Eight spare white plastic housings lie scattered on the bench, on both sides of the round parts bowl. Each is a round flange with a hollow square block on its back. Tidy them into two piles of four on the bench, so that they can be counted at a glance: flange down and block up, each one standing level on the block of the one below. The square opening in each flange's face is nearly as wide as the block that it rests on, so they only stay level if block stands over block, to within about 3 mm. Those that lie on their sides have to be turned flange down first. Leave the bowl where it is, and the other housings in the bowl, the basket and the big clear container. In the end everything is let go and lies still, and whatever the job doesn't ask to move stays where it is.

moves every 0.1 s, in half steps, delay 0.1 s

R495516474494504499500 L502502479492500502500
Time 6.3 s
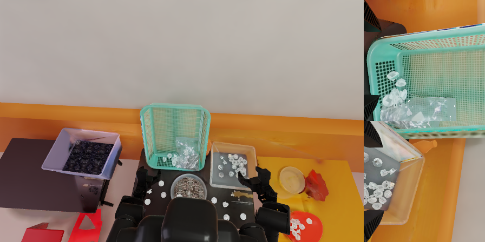C561 R589767324480558579597500524094e585754201 L454799334517557581598499480095e434755201

R492532449485506497500 L505504460484500503500
R489534445485506497500 L505500460486502503500e468488492
R489534445485506497500 L505500460486502503500e460488495
R488538439483506497500 L501504453483502505500
R488540437481508498500 L505502452483500505500
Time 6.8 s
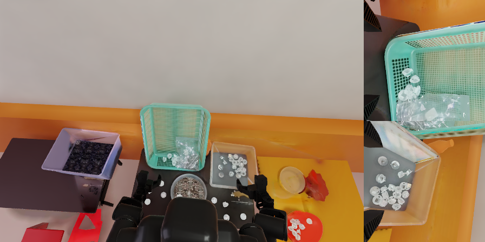C561 R588775312486567573598500519094e582751194 L454801324516567573598499480095e430753200

R490526459487504498500 L503500473491500504500
R488524460489504498500e502478469 L507500472490502502500e480496502
R492532447485506497500e499472462 L504504458484502503500e478496504
R493538434481508498500 L499502453483502505500
R494524460489506498500 L501498473490500502500
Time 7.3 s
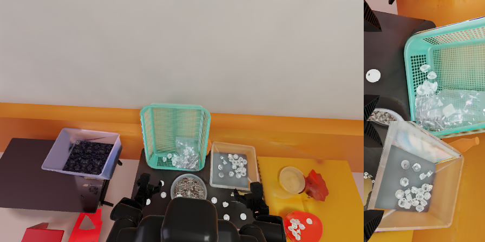C561 R586783299491577564599500513094e580746185 L456802314514577563598499479095e427752200

R490524459490504500500 L503498475490500502500
R490532447485506499500 L503502463485500505500e498504509
R487540435482508499500 L506500458485500505500e500506510
R490526459488504500500e500478478 L498498478493500503500
R490526459488504500500e502476479 L501498475490500502500
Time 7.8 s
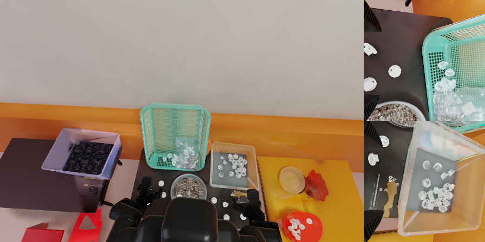C561 R583791287495584555600501508094e576741179 L456803305512584553598500478095e428753201

R500532445485506497500 L503502461484500503500
R491540432482508499500 L505498460484500503500
R492524457488506500500 L495500476491500504500e452498524
R490526459488504500500 L488504472487500507500e446496529
R490532447485506499500 L491506465485500507500
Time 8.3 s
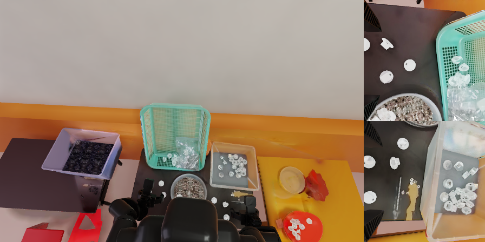C561 R582798275499589545600500503094e574736173 L458803296511590543597499477095e424753203

R487540435482508501500 L495508462483500505500
R492526457488506500500e503480485 L497504476488500502500e468494514
R493522465490504500500e510482490 L499506482492500502500e460486512
R503520465489504498500 L500504480493500503500
R497520466490504500500 L501506475491502504500
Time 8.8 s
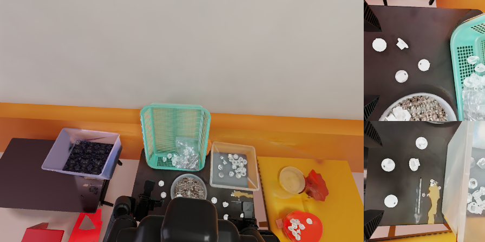C561 R580805264501594534600500498094e573732170 L458804288508594533597500478095e416752208

R494518471492504502500 L502504481492502502500e456480513
R495514476494502501500 L502502489e446476515
R497512482496502499500e515488495 L501502485496500501500
R497510486496502499500e520488496 L502502487496500501500
R508508486 L500502490e462480515
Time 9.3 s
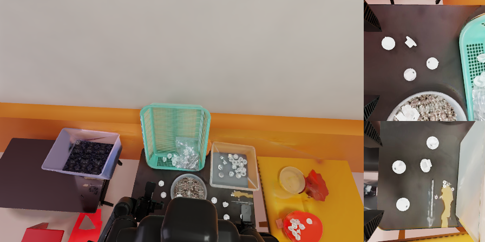C561 R578808258501596529600501495094e572729168 L458805284507596528597500477095e408748210

R504506489496502501500 L498502492496500501500e451474522
R502506487 L500500488
R500506490e518490497 L502502491496502503500
R500506490498500498500e524488497 L501502494e473484519
R507504493 Le473484517
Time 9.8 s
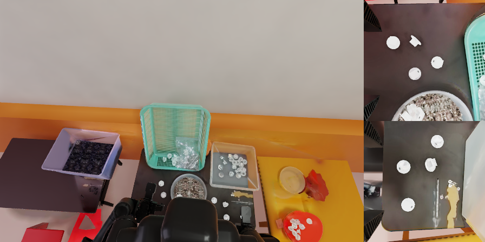C561 R578810255501596527600501494094e575727167 L458805282506597525597500477095e402745212

hold
hold
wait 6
R491512508500488500485 L486514501500506500488
R481522516500474500485 L472528501500510500488
R475526517500470502462 L453542501500514502460
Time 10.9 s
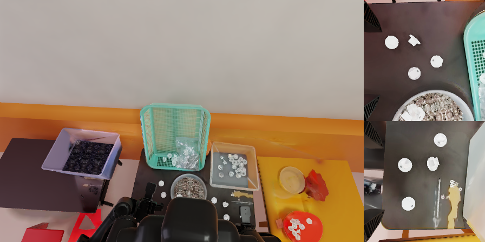C561 R578812255501597526600499500089e580727169 L457807283507596526596500474091e398742214

R476524515500474502469e577492528 L453542499500514500464e462460501
R480520512500480502479e564492526 L456536496498512502474e459458508
R484518511500482502483 L465530497498510502484
R483516509502484502489 L473526497498508500491
R485512509502484500492 L477522498498508500494
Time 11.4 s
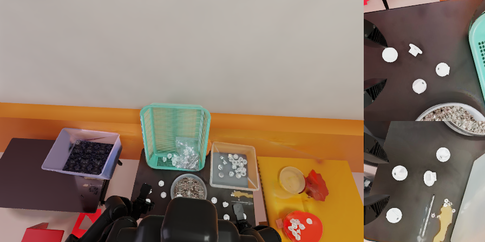C561 R574817259495596526598500520051e596726175 L448815284511596526593500463050e390734215

R486510503500486500500 L481518498498506502500
R491508504500492502500 L487514496
R491508504500492502500e530496521 L491512496498504500500
R491508506500490502500e536496526 L489512496
R493508505500488500500 L487512496500504500500
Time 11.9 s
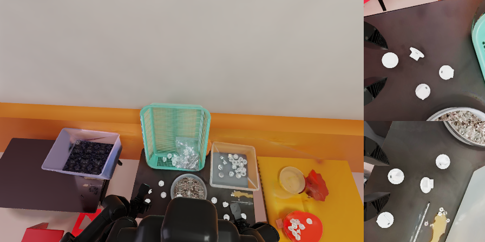C561 R572819261492596526596500530046e603725180 L445818284512596525591500458046e387731217

R489508504500488500500 L489512496500506500500
R489510506500488502500 L489512496
R491506504500492502500 L493510497
R496502501 L495506495
R496500499 L497504496
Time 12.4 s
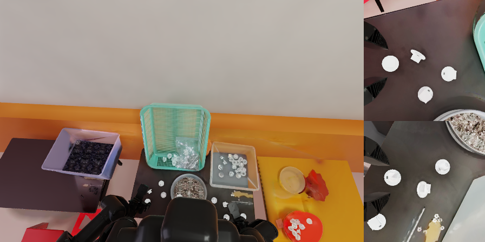C561 R571821262490596526593500538046e609725184 L444820284512596525589500455046e386729218

L498502498
L497502496
R496500499 L497502496
L498502498
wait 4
R497516505500502500500 L501516504500502500500
R496532509 L503532507
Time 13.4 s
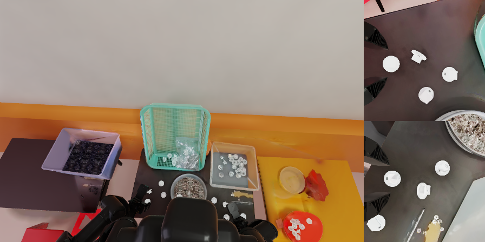C561 R570821262490596526593500538046e608725185 L443821284512596525589500455046e386729218

R496538509500504500500 L506538509
R496536509500506500500 L508534509
R495528507 L506528509
R499522506 L505522507
R501514504500500500492 L505514505500500500491
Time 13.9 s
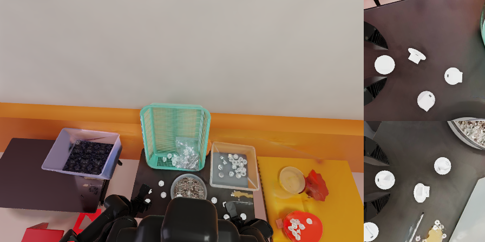C561 R569829264490596526594500535046e606730187 L444829286512596524589500455046e387733220

R500510502498500500492 L505508503500502500491
R500506502500500500468 L501504504500502500467
R500504500500500500471 L500502502500500498471
R500502498500500500479 L498500502500500500479
R502502498498500500492 L498498500500500500492
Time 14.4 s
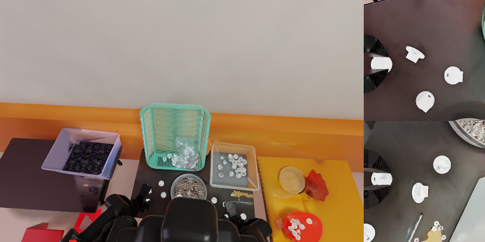C561 R569831265490596526594500535019e606731187 L445831287513596524589500454019e388734221

R502494498498500500493 L500492500500500500493
R502488498498500500493 L500486500500500500493
R499476504 L505472507500494500490
R496468509500502500490 L511462514500488500490
R488456523502504500490 L525452536502478500490
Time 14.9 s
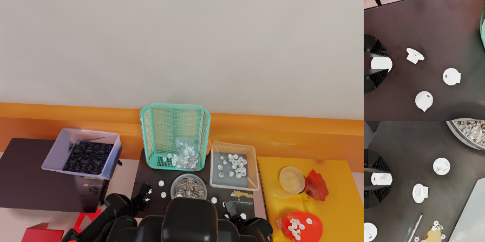C561 R568828264490596525594501535019e605732188 L445827287511597523590500457019e390735221

R483448536502506500490 L535448552504470499490
R475460552504506499490 L545462567504468497490
R473478558504506499490 L541482563502472498490
R471488548502506500490 L537492552502478498490e536536538
R477498537 L530502541502482500490e519520535
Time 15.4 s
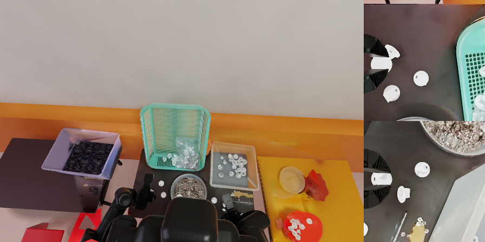C561 R563819273492596526595500530019e596743191 L453819299505596526598500480019e405751223

R483504528e496522531 L525508532500486500490
R487508519500502500490e507512527 L523508526500488498490
R495508517 L519506523502490500490
R494506511 L513504516500492500490
R494504511500502500490 L511504512500494498490
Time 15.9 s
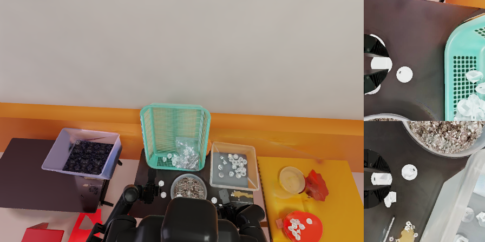C561 R559820279492596527596500528019e593749197 L458820305502596527600500491019e410755228

R496506509 L509504513500494500490
R493506507e521498516 L508506511
R497506507e530494519 L510506510500496498490
R502508508 L508504511502494498490
R495506507500502500490 L508504511502494500490
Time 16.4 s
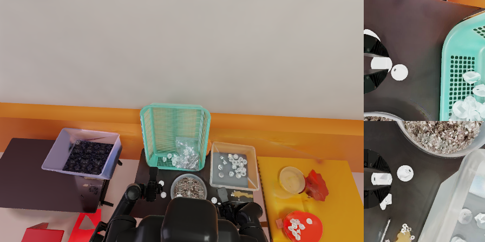C561 R558822281493596527596500528019e595749200 L460822308501596527600500496019e413757230

R497502505e512498510 L507502505
Re518494509 L503500504
R504502501
hold
hold
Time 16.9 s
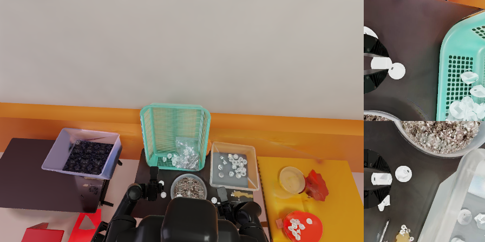C561 R557822281493596527596500527019e596749202 L461822309500596528600500498019e415758230

hold
hold
hold
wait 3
R492504514 L508506511
R486506523 L516508519
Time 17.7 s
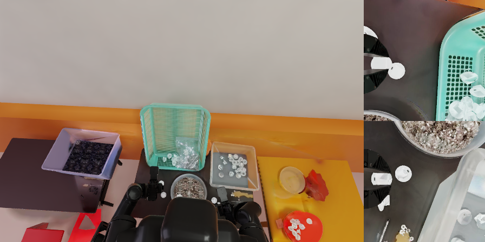C561 R557823282493596527596500527019e597749203 L461822309500596528600500498019e415758230

R484506521e508508531 L516508519
R487506517e520500529 L511508516
R495508515 L511508512
R492506512 L510506510
R492504510e518496521 L508506511
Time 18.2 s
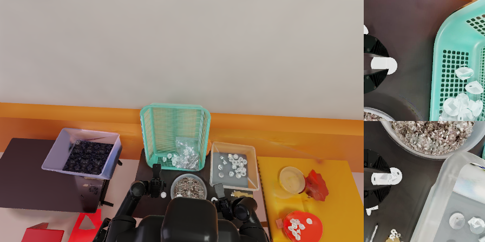C561 R554824286493596527596500527019e597751209 L464824313500596528600500498019e418760234

R495504507e529490523 L505504507
R499506506 L505504505
R495508507 L507506507
R495506507e518494517 L507506505
R497504505e524488518 L505504503
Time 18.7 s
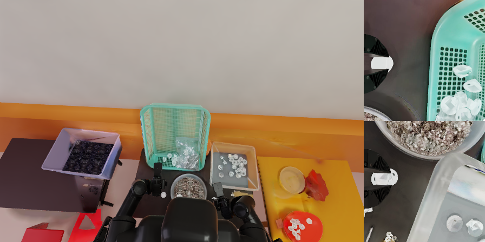C561 R553825288493596527596500527019e601751212 L465826315500596528600500498019e419760236

R502504502 L502504500
hold
hold
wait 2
R498500500500500502508 L500502500498498500508
hold
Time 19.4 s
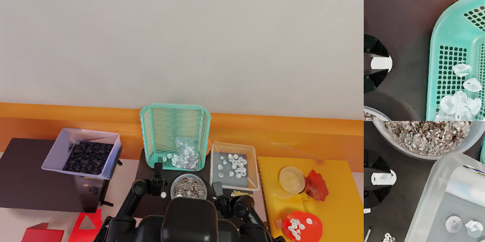C561 R553826289493596527596500527019e603749215 L466826315500596528600500498019e420760236

R500502498 L500500502500500498509
Re514492510
R500500498500500500514e516490511 L496500501500500502514
hold
hold
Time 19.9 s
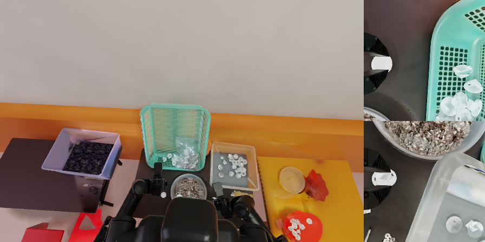C561 R553826288492596527596500527025e605748215 L466827316500596527600500498026e420760236

R500502500500500500493 L502500500500500498493
R500500500500500500508 L502500500500500498508
R500500500500500500509 L500500500500500500509
R500494500500500500516e512494510 L500494500500500500516
R500488500500500500510e512492510 L500488500500500500510
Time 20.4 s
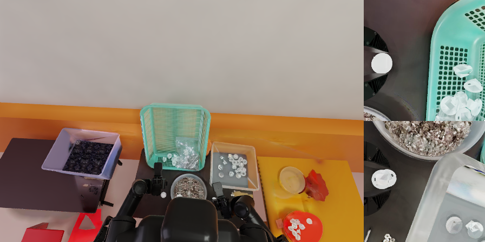C561 R553826288492596527596500527037e606748216 L466826315500596527600500498037e420760236

R500478502500500500506 L500476500500500500506
R498468502 L500468502
R525470491502494500500 L493472493508492500500
R545478479502488500500 L482478481514484499500
R563488467500480498500 L481490465514480499507
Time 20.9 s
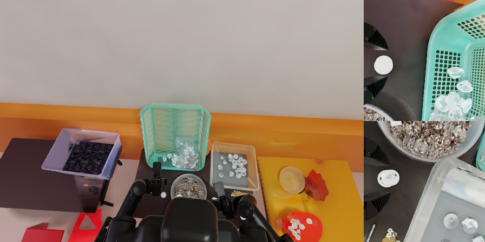C561 R555820287491596526595501530044e611743216 L465820315499595531600500502044e420760233

R562490464500476498500 L479496467515478501507
R561492466500476498500 L486498470515480501506
R558496462500476500500 L486500470515482501506
R564498461500476498500 L486502468513482502505
R565500455498476498500 L487506466513480502500
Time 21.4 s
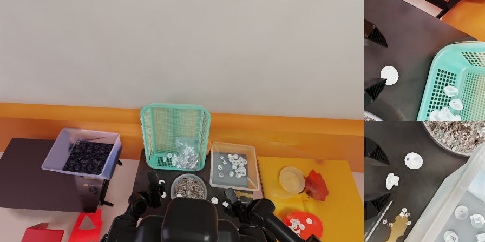C561 R570818279486596525587500549044e627721215 L459819309490589544598501521053e419757216

R537502472498486498500 L495504476508488498500
R539504468498484498500 L495506474506490501500
R552504465500478500500 L484504479513484504500
R563506457498476498500 L488508470511482502500
R543506467498488498500 L493508475504488501500
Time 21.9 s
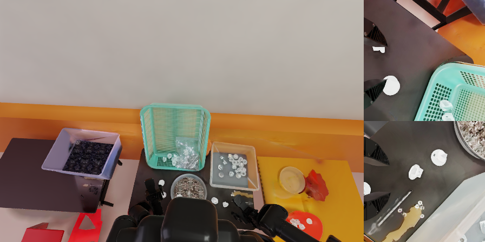C561 R583819271482596522576500564044e634702215 L455819304481584551594500534055e421752204

R535504479500490500500 L492508481507488503500
R533504481500484500500 L489508484511486504500
R536506477498486498500 L493512477507486503500
R527504483498490500500 L492510481505488503500e498494492
R522504488500492500500 L493508487505492503500e490496500
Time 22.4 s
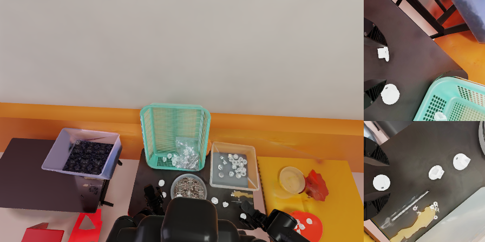C561 R592820266479596518568500574044e633697207 L453820300472579555589499546055e425750197

R518504490500492500500 L492508489505492505500
R512504489500492500500 L492506491507490505500
R513504491500492500500 L496508489505490503500
R511502492500492500500 L496508489505492503500e499502504
R513502493500494500500 L494506491505492503500e493502507
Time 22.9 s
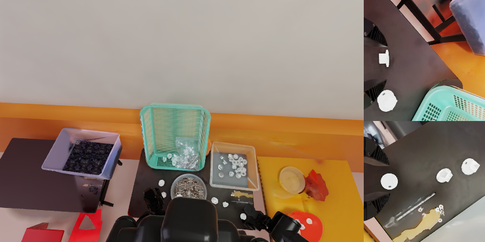C561 R595821263478596517562500579044e632695205 L451821299465575556585500553055e426750196

R511504494500494500500 L493506495505492505500
R509504496 L495504497505494503500
R504500497 L500504498
Le493502505
Le493502505
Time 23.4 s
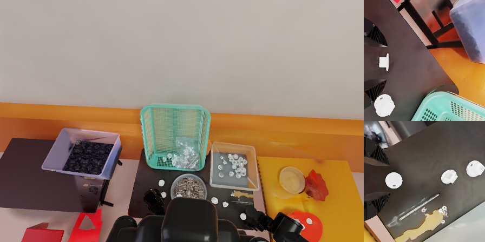C561 R597821262478596516559500581044e632694205 L450822298460572557582500557055e427750197

hold
hold
hold
R494516503500498500500 L492512510507500507500
R491530506500496500500 L485522519516500511500
R491536506 L487530517517500513500
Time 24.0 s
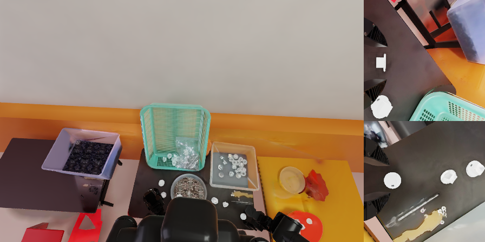C561 R596823263477596516558500581044e633695207 L448823299458568560582500557055e427751198

R495536505498496500500 L489528514517502513500e505518526
R496530503 L492524514510502508500e494516530
R498524502 L492520514
R498516498500500498493 L496510511500500500495
R500510500500500498493 L495506507500500500495
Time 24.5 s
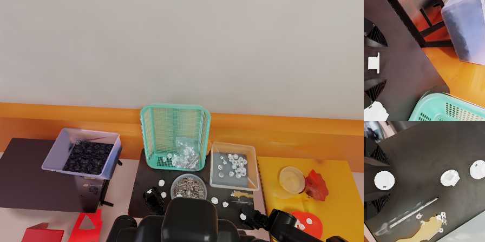C561 R595830264477596516557500582044e635698219 L446828303454559566582500557054e428754202

R500506498500500500468 L496502503502500500474e487504515
R502502500500500500471 L498502502502500500477e483504516
R502502500500500500479 L500502502500500500483
R502500500500500500492 L502500500498500500494
R504494499500500500493 L500492498498500500494
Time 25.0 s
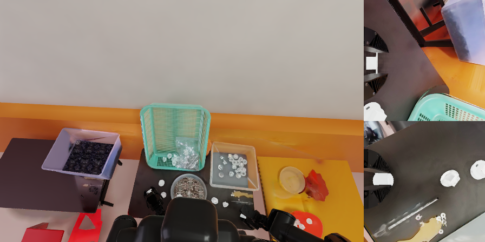C561 R594831264477596516557500582019e636698221 L445829304454559566582500557035e425754205

R502488500500500500493 L500486498500500500494
R493482503 L500486498488500490504
R487480509 L501492496474500483500e461490510
R480478512 L499484504472500481500
R474476515 L500486508472500481500
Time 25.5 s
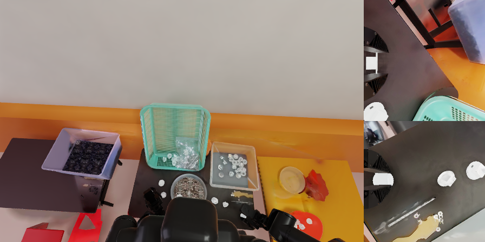C561 R593827265477596515557500582019e635698217 L446828302459571557582501557035e421753205

R461474522 L498486511473500479500
R453472531 L498488511473500479500
R446474535 L496490509474500481500e492506522
R443478531 L496490511474500481500e499510525
R441484532 L495494507472498481500
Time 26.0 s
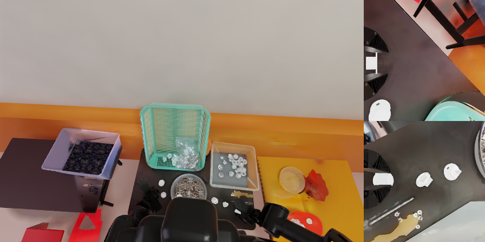C561 R583821271477596516557500582019e636697225 L447827301476591535583500557035e415753212

R443488533 L494494511474500481500
R445490531 L492498510474500481500
R450494528 L490498510475500485500
R467498519 L492498510484500491500
R473498517 L493500507484500491500
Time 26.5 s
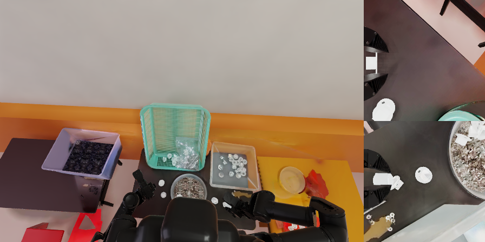C561 R570819278477596516557500582019e634695250 L447827302493599511582500557035e412755222

R472498516 L496502501479500488500
R473498517 L493500507484500489500e460484548
R478500512 L495500505484500489500e453478552
R482500512 L494502501482502491500
R484500511 L494500503484500491500
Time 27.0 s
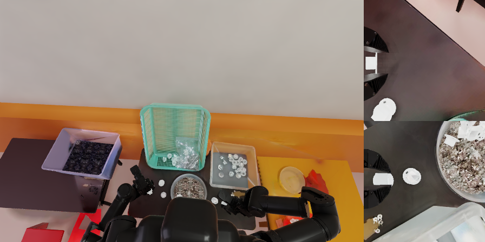C561 R564819282477596515557500582019e631696259 L447827302505600494582499557035e406753232

R487500509 L496500503488500492500e471480538
R489500506 L496500501486500492500e464474544
R489500506 L496500501484502491500
R487500509 L496500503484500489500
R489500508 L494500503486500492500
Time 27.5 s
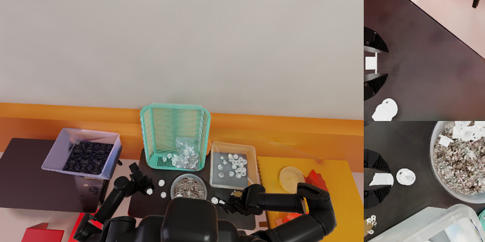C561 R561819283477596515556500583019e630696263 L447827302514597481582499557035e401749241

R495500505 L494500503493500497500e481480528
Le479480518
L496500499
hold
hold
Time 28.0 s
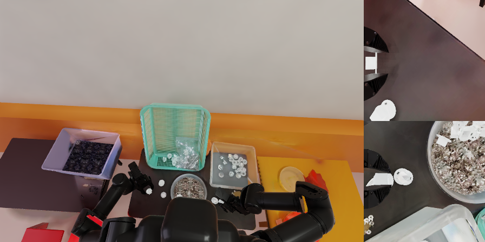C561 R560819284477596515556500583019e629696265 L446828302517596477582500557035e398747245

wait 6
R487504507 L500508502
R476506513 L500516502
R476506513 L498520502e488486521
R482508510 L500514502e480480524
R485508507 L494508501
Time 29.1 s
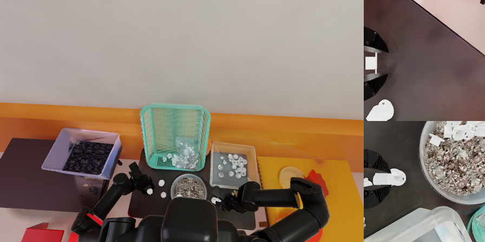C561 R556820286477596516557500582019e626698269 L447830302517596477582499557035e397746247

R487506507 L500506498
R489504504 L498506500
R493504503 L498506500e483480520
R494504503 Le480476522
R494506503 L496500501
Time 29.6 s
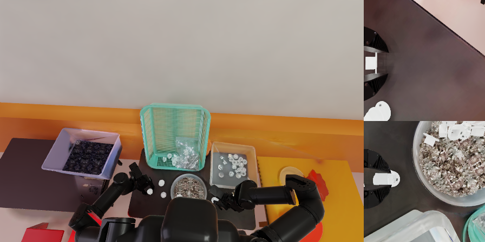C561 R553821287477596516556500583019e624699273 L447832302517596477582499558035e395743250

R494506503
R496504501
R498504500 Le490484514
Le490484514
L496500501
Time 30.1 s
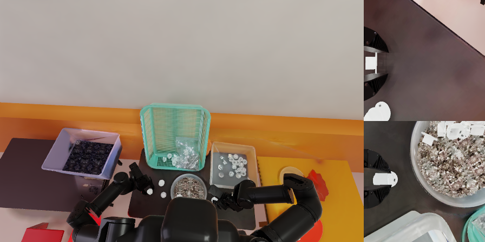C561 R552822288477596516557500583019e623700274 L447832302517596477582499557035e393740252

hold
hold
hold
R500500500500500500508 L498500502500500500514
L498500502
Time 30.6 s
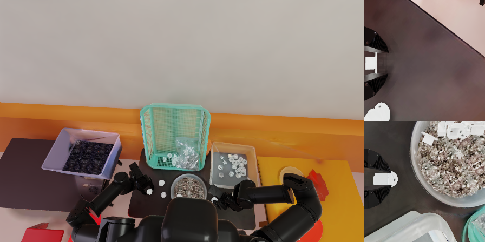C561 R552822288477596516557500582019e623700274 L447832302517596476582500557036e392740253

L498502500500500502514
L500502500500500500508
R500502500500500500514 L500496500500500500506e490484512
L500492500e487480515
L498478502
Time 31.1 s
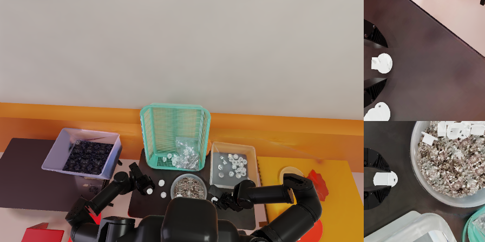C561 R552822288477596516557500582025e623700274 L446831302517596476582500557052e391738254

R500500500500500500493 L502466500
R500500500500500500508 L502468500505502503500
R500500500500500500509 L502478498507500505500
R500494500500500500516 L505484493512500508500e483478495
R500488500500500500510 L501488494514500511500e483476495
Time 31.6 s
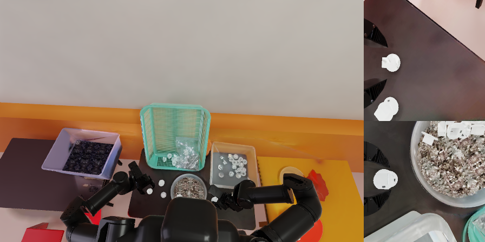C561 R552822288477596516557500582037e623700274 L446825302514597480582500558053e388734253

R502476500500500498506 L507488493516502511496
R502468500 L507490495516502511500
R512472498497508494500 L506492489516502511495
R525478493492516491500 L506492487514500511500
R533490490489524486509 L506494487514500511500
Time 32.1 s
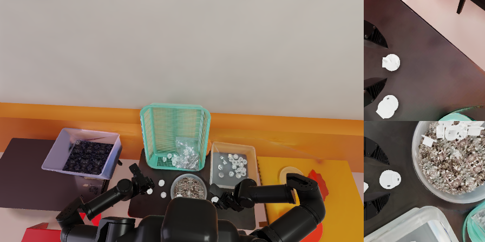C561 R554817287480597514560501580044e624697273 L446822302503600496582500557049e385731251

R535496491487528484509 L508496488516502511500
R537506489485528485511 L508496488514502511500
R539510490487526484507 L510498486512500510500e503504495
R523508493492516491500 L508500490509500504500e500500502
R517508495491514494500 L505498493507500505500
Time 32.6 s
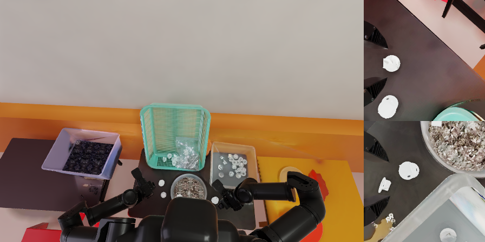C561 R563817284495600505577500564056e623697274 L447821301493599509582500557048e386732248

R519510492488516492500 L502496500509500506500
R520510496490514492500 L507498495509500504500
R515508495493512495500 L507502493505500503500
R514506497495510495500 L505502493505500503500
R511506496493512495500 L503500495505500505500
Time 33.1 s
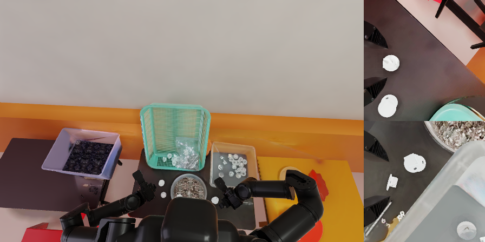C561 R567819282501600498584500554057e622697275 L447821301488598517582500557048e386734247

R509508496493512495500 L505500493505500505500
R510508498493512495500 L505500495507500503500
R509508496493512495500 L503502493505500503500e503502504
R508506500495506497500 L505502493e502500508
R504502499
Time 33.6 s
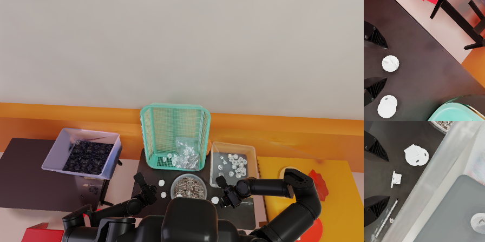C561 R569821282504600491589500545057e621698277 L448821300485596521582500558048e387735246

hold
hold
hold
hold
hold
hold
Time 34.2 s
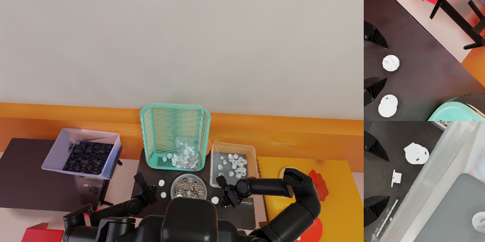C561 R569821282505599491589500545057e621698277 L448821300484596522582500557048e388736247

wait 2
R498516500 L500516502509500506500
R496532501 L502532500519500513500
R498540500 L504542489517502513500
R500538500 L500540492515502513500
R502530500 L496532499507500507500
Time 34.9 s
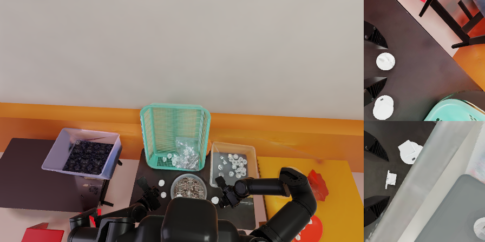C561 R569826282504599490589500545057e619701279 L448825302477591535582499557048e391740244

R502524500 L495528497
R500518500500500500492 L494516503500498500490
R500512500500500500492 L498510502500500500490
R502508500500500500473 L500506502500500500466
R502504500502500500477 L500504500500500500470
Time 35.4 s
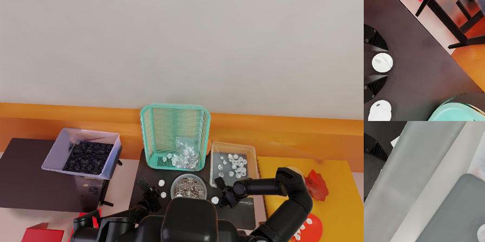C561 R569831282504599490589501545049e617704280 L447830302475590536582500557037e394743243

R500502500502500500483 L500502500500500500479
R502502498500500498493 L500502500500500500492
R502496500500500498494 L500494500500500500493
R502488500500500500494 L500488500500500500493
R500486500514500508504 L504482501500514500490
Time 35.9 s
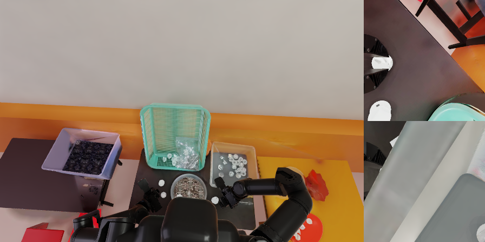C561 R569830282505599491589500545035e618704279 L447829302475590536582500557019e393742244

R500488502529500515500 L507482505500528500490
R500490492532502518500 L507482507500534500490
R496490489532502518500 L510484508500534500490
R496492489532502518500 L510484508500534500490
R497496486530500519500 L510484510500534500490
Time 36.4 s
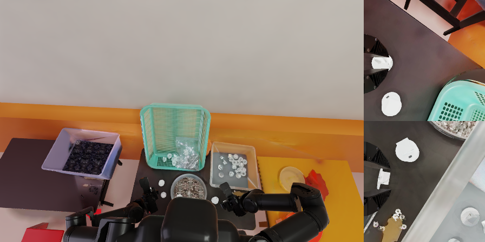C561 R569827284491598519589499546035e628703264 L449826303485590541594500534019e388735246

R500498488530500517500 L512486510500534500490e483472505
R500498490532502516500 L512486510500534500490e485474505
R500500488532502518500 L512486510500534500490
R505504485530502519500 L511486512500534500490
R506506487530502517500 L513486514502534500490
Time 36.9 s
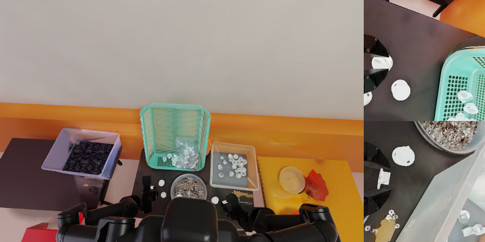C561 R567826284476584548589500546035e633706249 L452823305499590543600500504019e383728248

R506506489531500514500 L512488512502534502490
R504504489532500516500 L512488512500534502490
R505504493532500516500 L512486512500534500490
R505506493518500509500 L506490511502518500490
R503506495516500507500 L504492509502516500490
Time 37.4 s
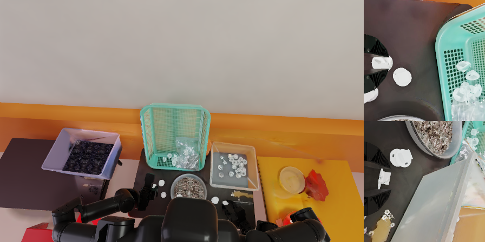C561 R568825283465563569589500546035e629718248 L456820307511590542597500475019e381723252

R501498504523502512500 L509492506500522500490
R502504498520500510500 L506490509500520502490
R503504495520500508500 L508490511502520500490
R502500500522500510500 L508490509502522500490
R500500500523500512500 L505490507500522500490
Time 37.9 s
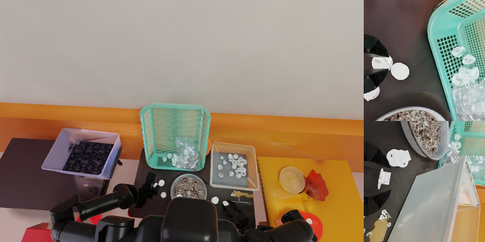C561 R568825283459546579589500546035e623729247 L458819308519590540591500458019e380721254

R502502500513502506500 L505492507500514500490
R504504499 L499496506
hold
hold
hold
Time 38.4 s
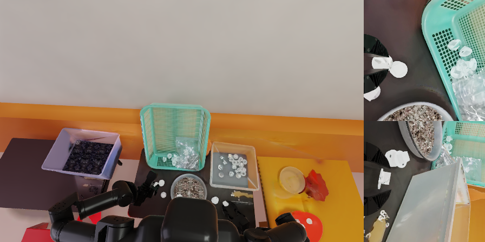C561 R568825283458538582589500545035e619736245 L459818309522590538587500451019e380720255

R502508502 L512504510
R502518500 L522506518
R500518498 L525504522
R500512498 L518506519
R500508500 L515506515
R498506500 L513506514
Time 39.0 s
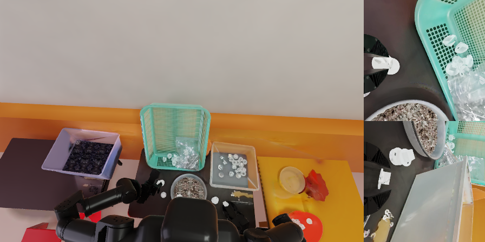C561 R569828283459538583589499545035e617739244 L463819313522590538587500450019e383724257

R498504500 L511504512
L506502509
L505504507
L506506509
L505506507
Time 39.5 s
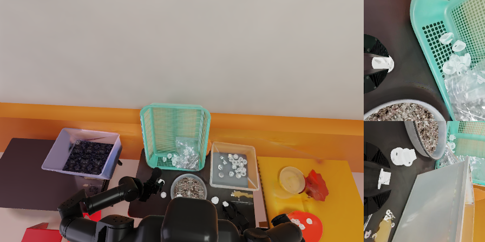C561 R569829283459538583589499545035e616740244 L465820315522590538587500451019e385727259

L503504506
L502504502
Re504498489
Re504498489
R504502499
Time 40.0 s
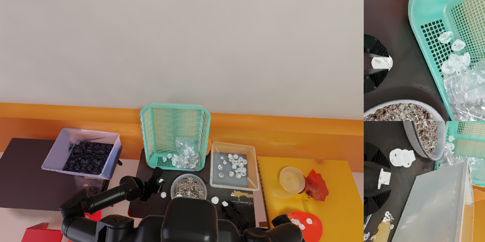C561 R568829283458538583589500545035e616740243 L466821316522590538587500451019e386728259

hold
hold
R500502500500498500514 L500502500500500500508
hold
R502500500500500500515
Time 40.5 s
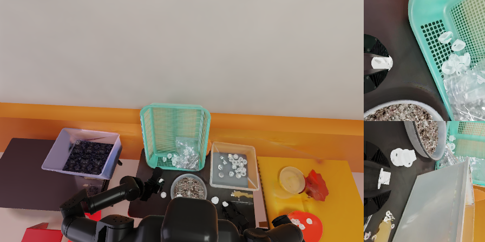C561 R568829283458538582589500546040e616740243 L466821316522590538587500451019e386728259

R500500500500500500508
R500496500500500500506 L500500500500500500514
R500492500
R500478502
R500466502 L500502500500500500492
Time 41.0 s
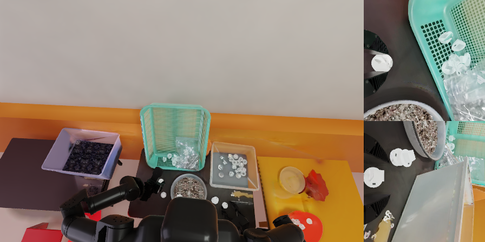C561 R568828283458538582589500545052e618738243 L466821316522590538587500451030e386728259

R502470498493500497500 L500500500500500500508
R501478496487500494500 L500500500500500500510
R499484496480500492500 L500494500500500500517
R499488496475500488500 L500488500500500500510
R497488494475500488500 L500476502500500500506
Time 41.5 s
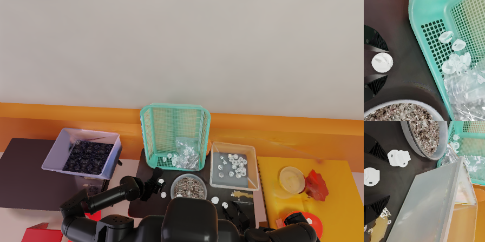C561 R569823282461550577589499545053e626726244 L466821315522590538587500451041e386728259

R497488496475500488500 L498466502
R497490496475498488495 L500470492500508502500
R497488496475500488495 L500478478498518502500
R499490496475500488494 L502488469494526503500
R497490496476500490500 L500496467495530505500
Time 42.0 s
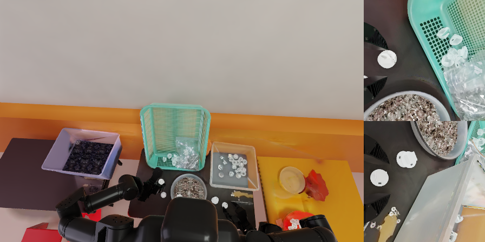C561 R570822280468571563589499546049e633710241 L466816312524591534582499443045e384725260

R498492498477500488500 L501502465495534507500
R496492499477500488500 L501506461495534507500
R496490501478498490500 L503508463495532507500
R497492505480498490500 L503510465495530505500
R497494507489500494500 L506506478496520503500
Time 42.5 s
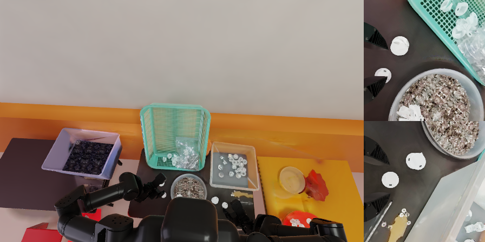C561 R570822277477587544589500546047e636702236 L467817302527594522563500422045e384723262

R495494507491500494500 L503506483499518504500
R500498498486500492500 L505506483499520504500
R497494505489498494500 L504506481496518503500
R499498504491498496500 L504504487498514502500
R499498504491498496500 L502504489498512502500
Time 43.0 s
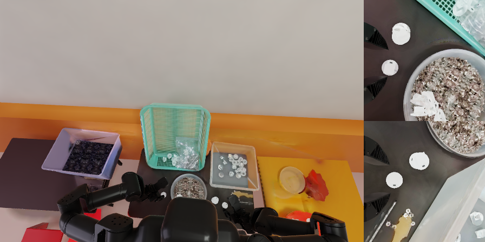C561 R570821277482592534589500546047e636701239 L467819298527595515549500413045e385724264

R501498504491500494500 L506506489498514502500
R499498506491500494500 L504506491499516504500
R498498502491498494500 L504504489499516504500
R499498504493498495500 L503502493500512502500
R499498504 L503500495
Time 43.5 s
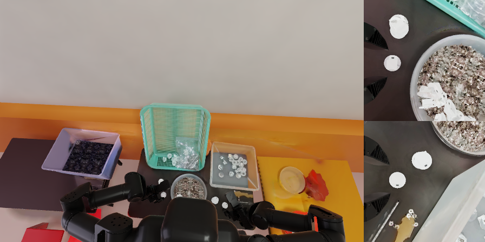C561 R570821276487596525588500547047e635701244 L468821295525596510538500407045e386725266

R501500504
hold
hold
R496516509 L507516503500496500500
R491532518 L513532504500492500500
R491538516 L512540500498490500500
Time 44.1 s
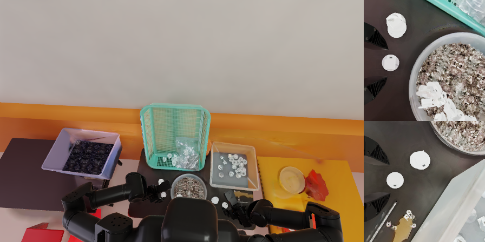C561 R569823278487596524588500547047e634702247 L469823296525596511538501407045e387726266

R494536513 L510538498498490500500
R495530507 L506530499498494500500
R497522505 L504524499
R498516502500502500491 L502516502500500500493
R498510502500502500491 L502512498500500500493
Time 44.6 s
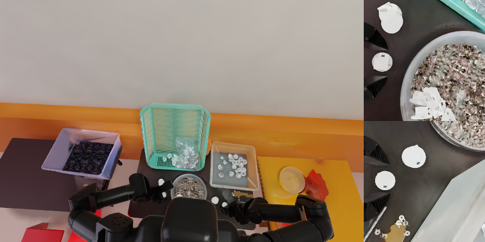C561 R568830281487596524588500547046e631707255 L471830296525596512542500409044e390731266

R500506500500500500467 L502508498500500500468
R500502500500500500471 L499504496500500500471
R500500500500500500479 L500502498500498500479
R498500500500500502492 L498502498498498500492
R498492500500500502493 L498494498498500500493
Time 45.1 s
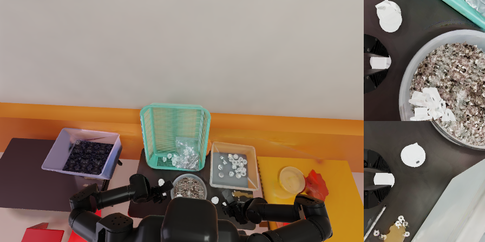C561 R568831281487596524588500547020e631707255 L471831296525596512543500410019e391731266

R500486500500500500492 L498488498500500500493
R498476500 L495472507500504500490
R494468503 L490462514500510500490
R487454509500502500490 L480446532502516500490
R480446512 L470440543502522500490
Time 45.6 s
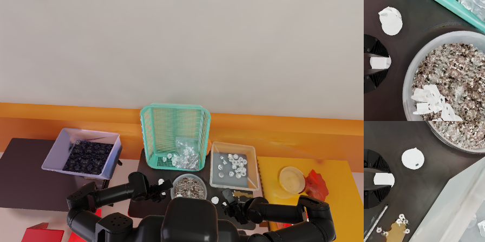C561 R567826281487596524589500546019e632705253 L470825297526596509538499407019e389728268

R478454514502502502490 L470452546502520502490
R482470512 L478470535502514502490
R487480509 L482482524502510500490
R489484508 L485486519502508500490
R491488506500502500490 L489490514
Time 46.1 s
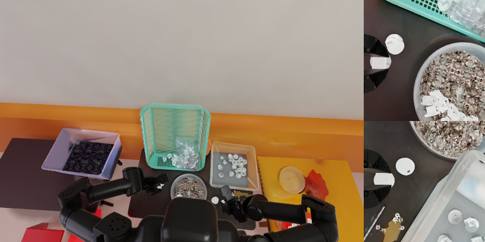C561 R563817283487596525589500545019e633702253 L464816305527596506524500403019e385719270

R491490506 L494492511500504500490
R489492506 L492494512
R489492506 L490496514500504500490
R491492506 L490498512500504500490
R491492508 L490496512500504500490
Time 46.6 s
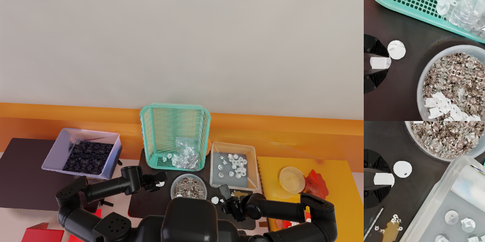C561 R561816284488596524590500544019e632702254 L463815308527596505520500402019e385717270

R491494506 L490496510
R494496503 L493498507
R496498503 L496500503
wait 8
R489504506 L511504512
R478506510 L518508521500502500490
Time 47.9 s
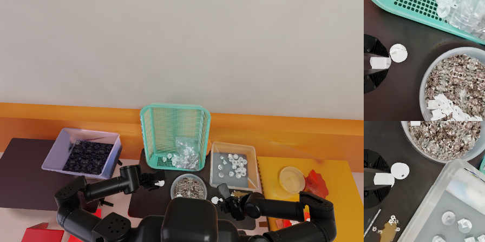C561 R560815285488596525590500544019e632702256 L461815309527596505519500402019e384716271

R479508508 L520506519
R485510505 L513506516
R487510505 L511508512
R489508504 L510508510
R491506504 L508506509
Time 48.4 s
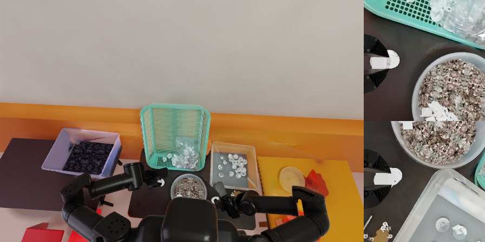C561 R555816287488596525590500544019e629705262 L465816314527596505518500402019e388718274

R496506501 L505504505
R496506501 L505506505
R494508501 L509508504
R494506501 L507506503
R498506498 L504504501
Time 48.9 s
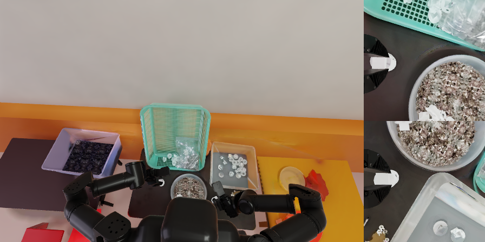C561 R553818288488596525590500544019e627706264 L466818315527596505518500402019e389720276

R502506498 L502504500
R502504498 L504504499
L504502497
L504502497
L504500497
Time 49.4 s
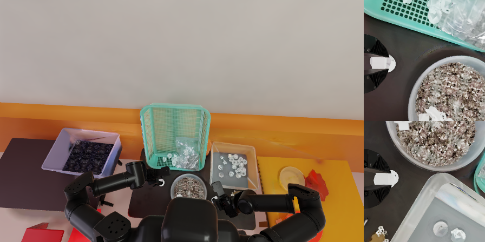C561 R553818288488596525590500544019e627707265 L466818316527596505518500402019e389720276

L504500497
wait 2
R500502500500502500508 L500502498500500500508
hold
R500500500500500500509
R500500500
R500500500500500500514 L500500500502500500514
hold
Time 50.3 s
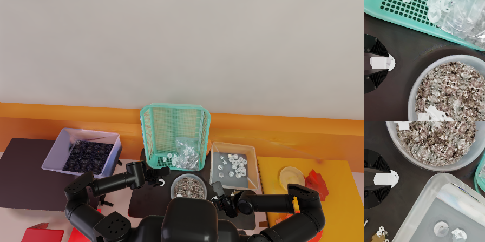C561 R553818288488596525590500544021e627707265 L467818316527596505518500402020e390720276

R500500500500500500496
R500502500500500500492 L498500500500500500492
R500500500500500500511 L500500500500500500508
R500500500500500500516 L500500500500500500510
R500494500500500500519 L500494500500500500516
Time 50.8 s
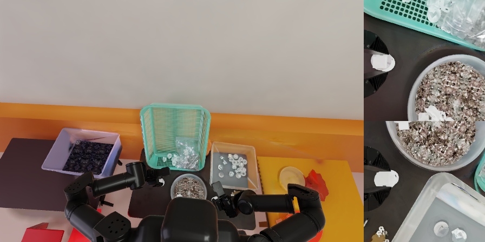C561 R553819288488596525590500544030e627707265 L467818315527596505518500402032e389720276

R500488500500500500511 L500488500500500500510
R500476500500500500507 L500476502500500500506
R500468502 L501466504
R505456495504500501513 L491454504502500498514
R509446484507500503513 L480446500503500493513
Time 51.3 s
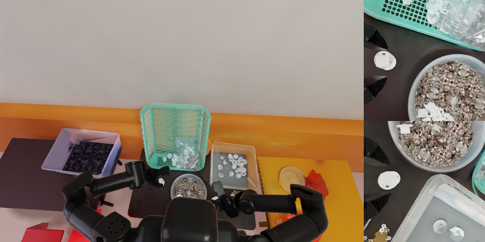C561 R553813288488596525590500544046e629704261 L466813315527596505518500402046e388718275

R517448462507500503522 L459446498503500493522
R525454448507500503516 L446450492503500493516
R521466449503500504510 L452462495503500493511
R513472461503502504500 L464472495
R507484482 L483484497
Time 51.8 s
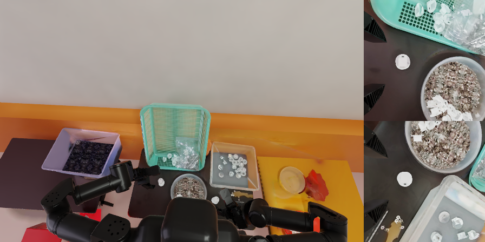C561 R558802279485594530590500544068e635699243 L456802313533594506518500402068e379707265

R500496492 L496492501
L502496502
hold
hold
hold
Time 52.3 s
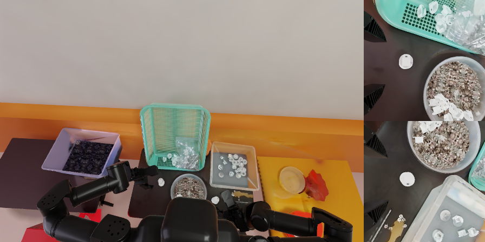C561 R558801277485594531590500543069e636698239 L454801313533594506518500402069e378705263

hold
hold
hold
hold
hold
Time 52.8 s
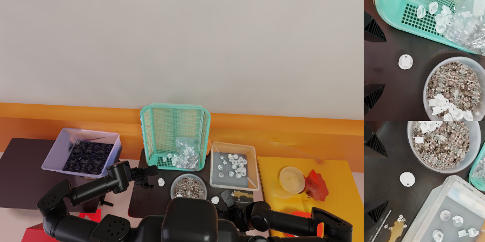C561 R558801277485594531590500543069e636698239 L455801313533594506518500402069e378705263

hold
hold
hold
hold
hold
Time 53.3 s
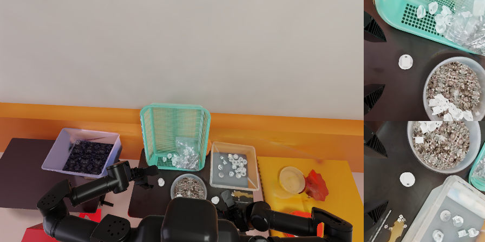C561 R558801277485594531590500543069e636698239 L455801313533594506518500402069e378705263

done
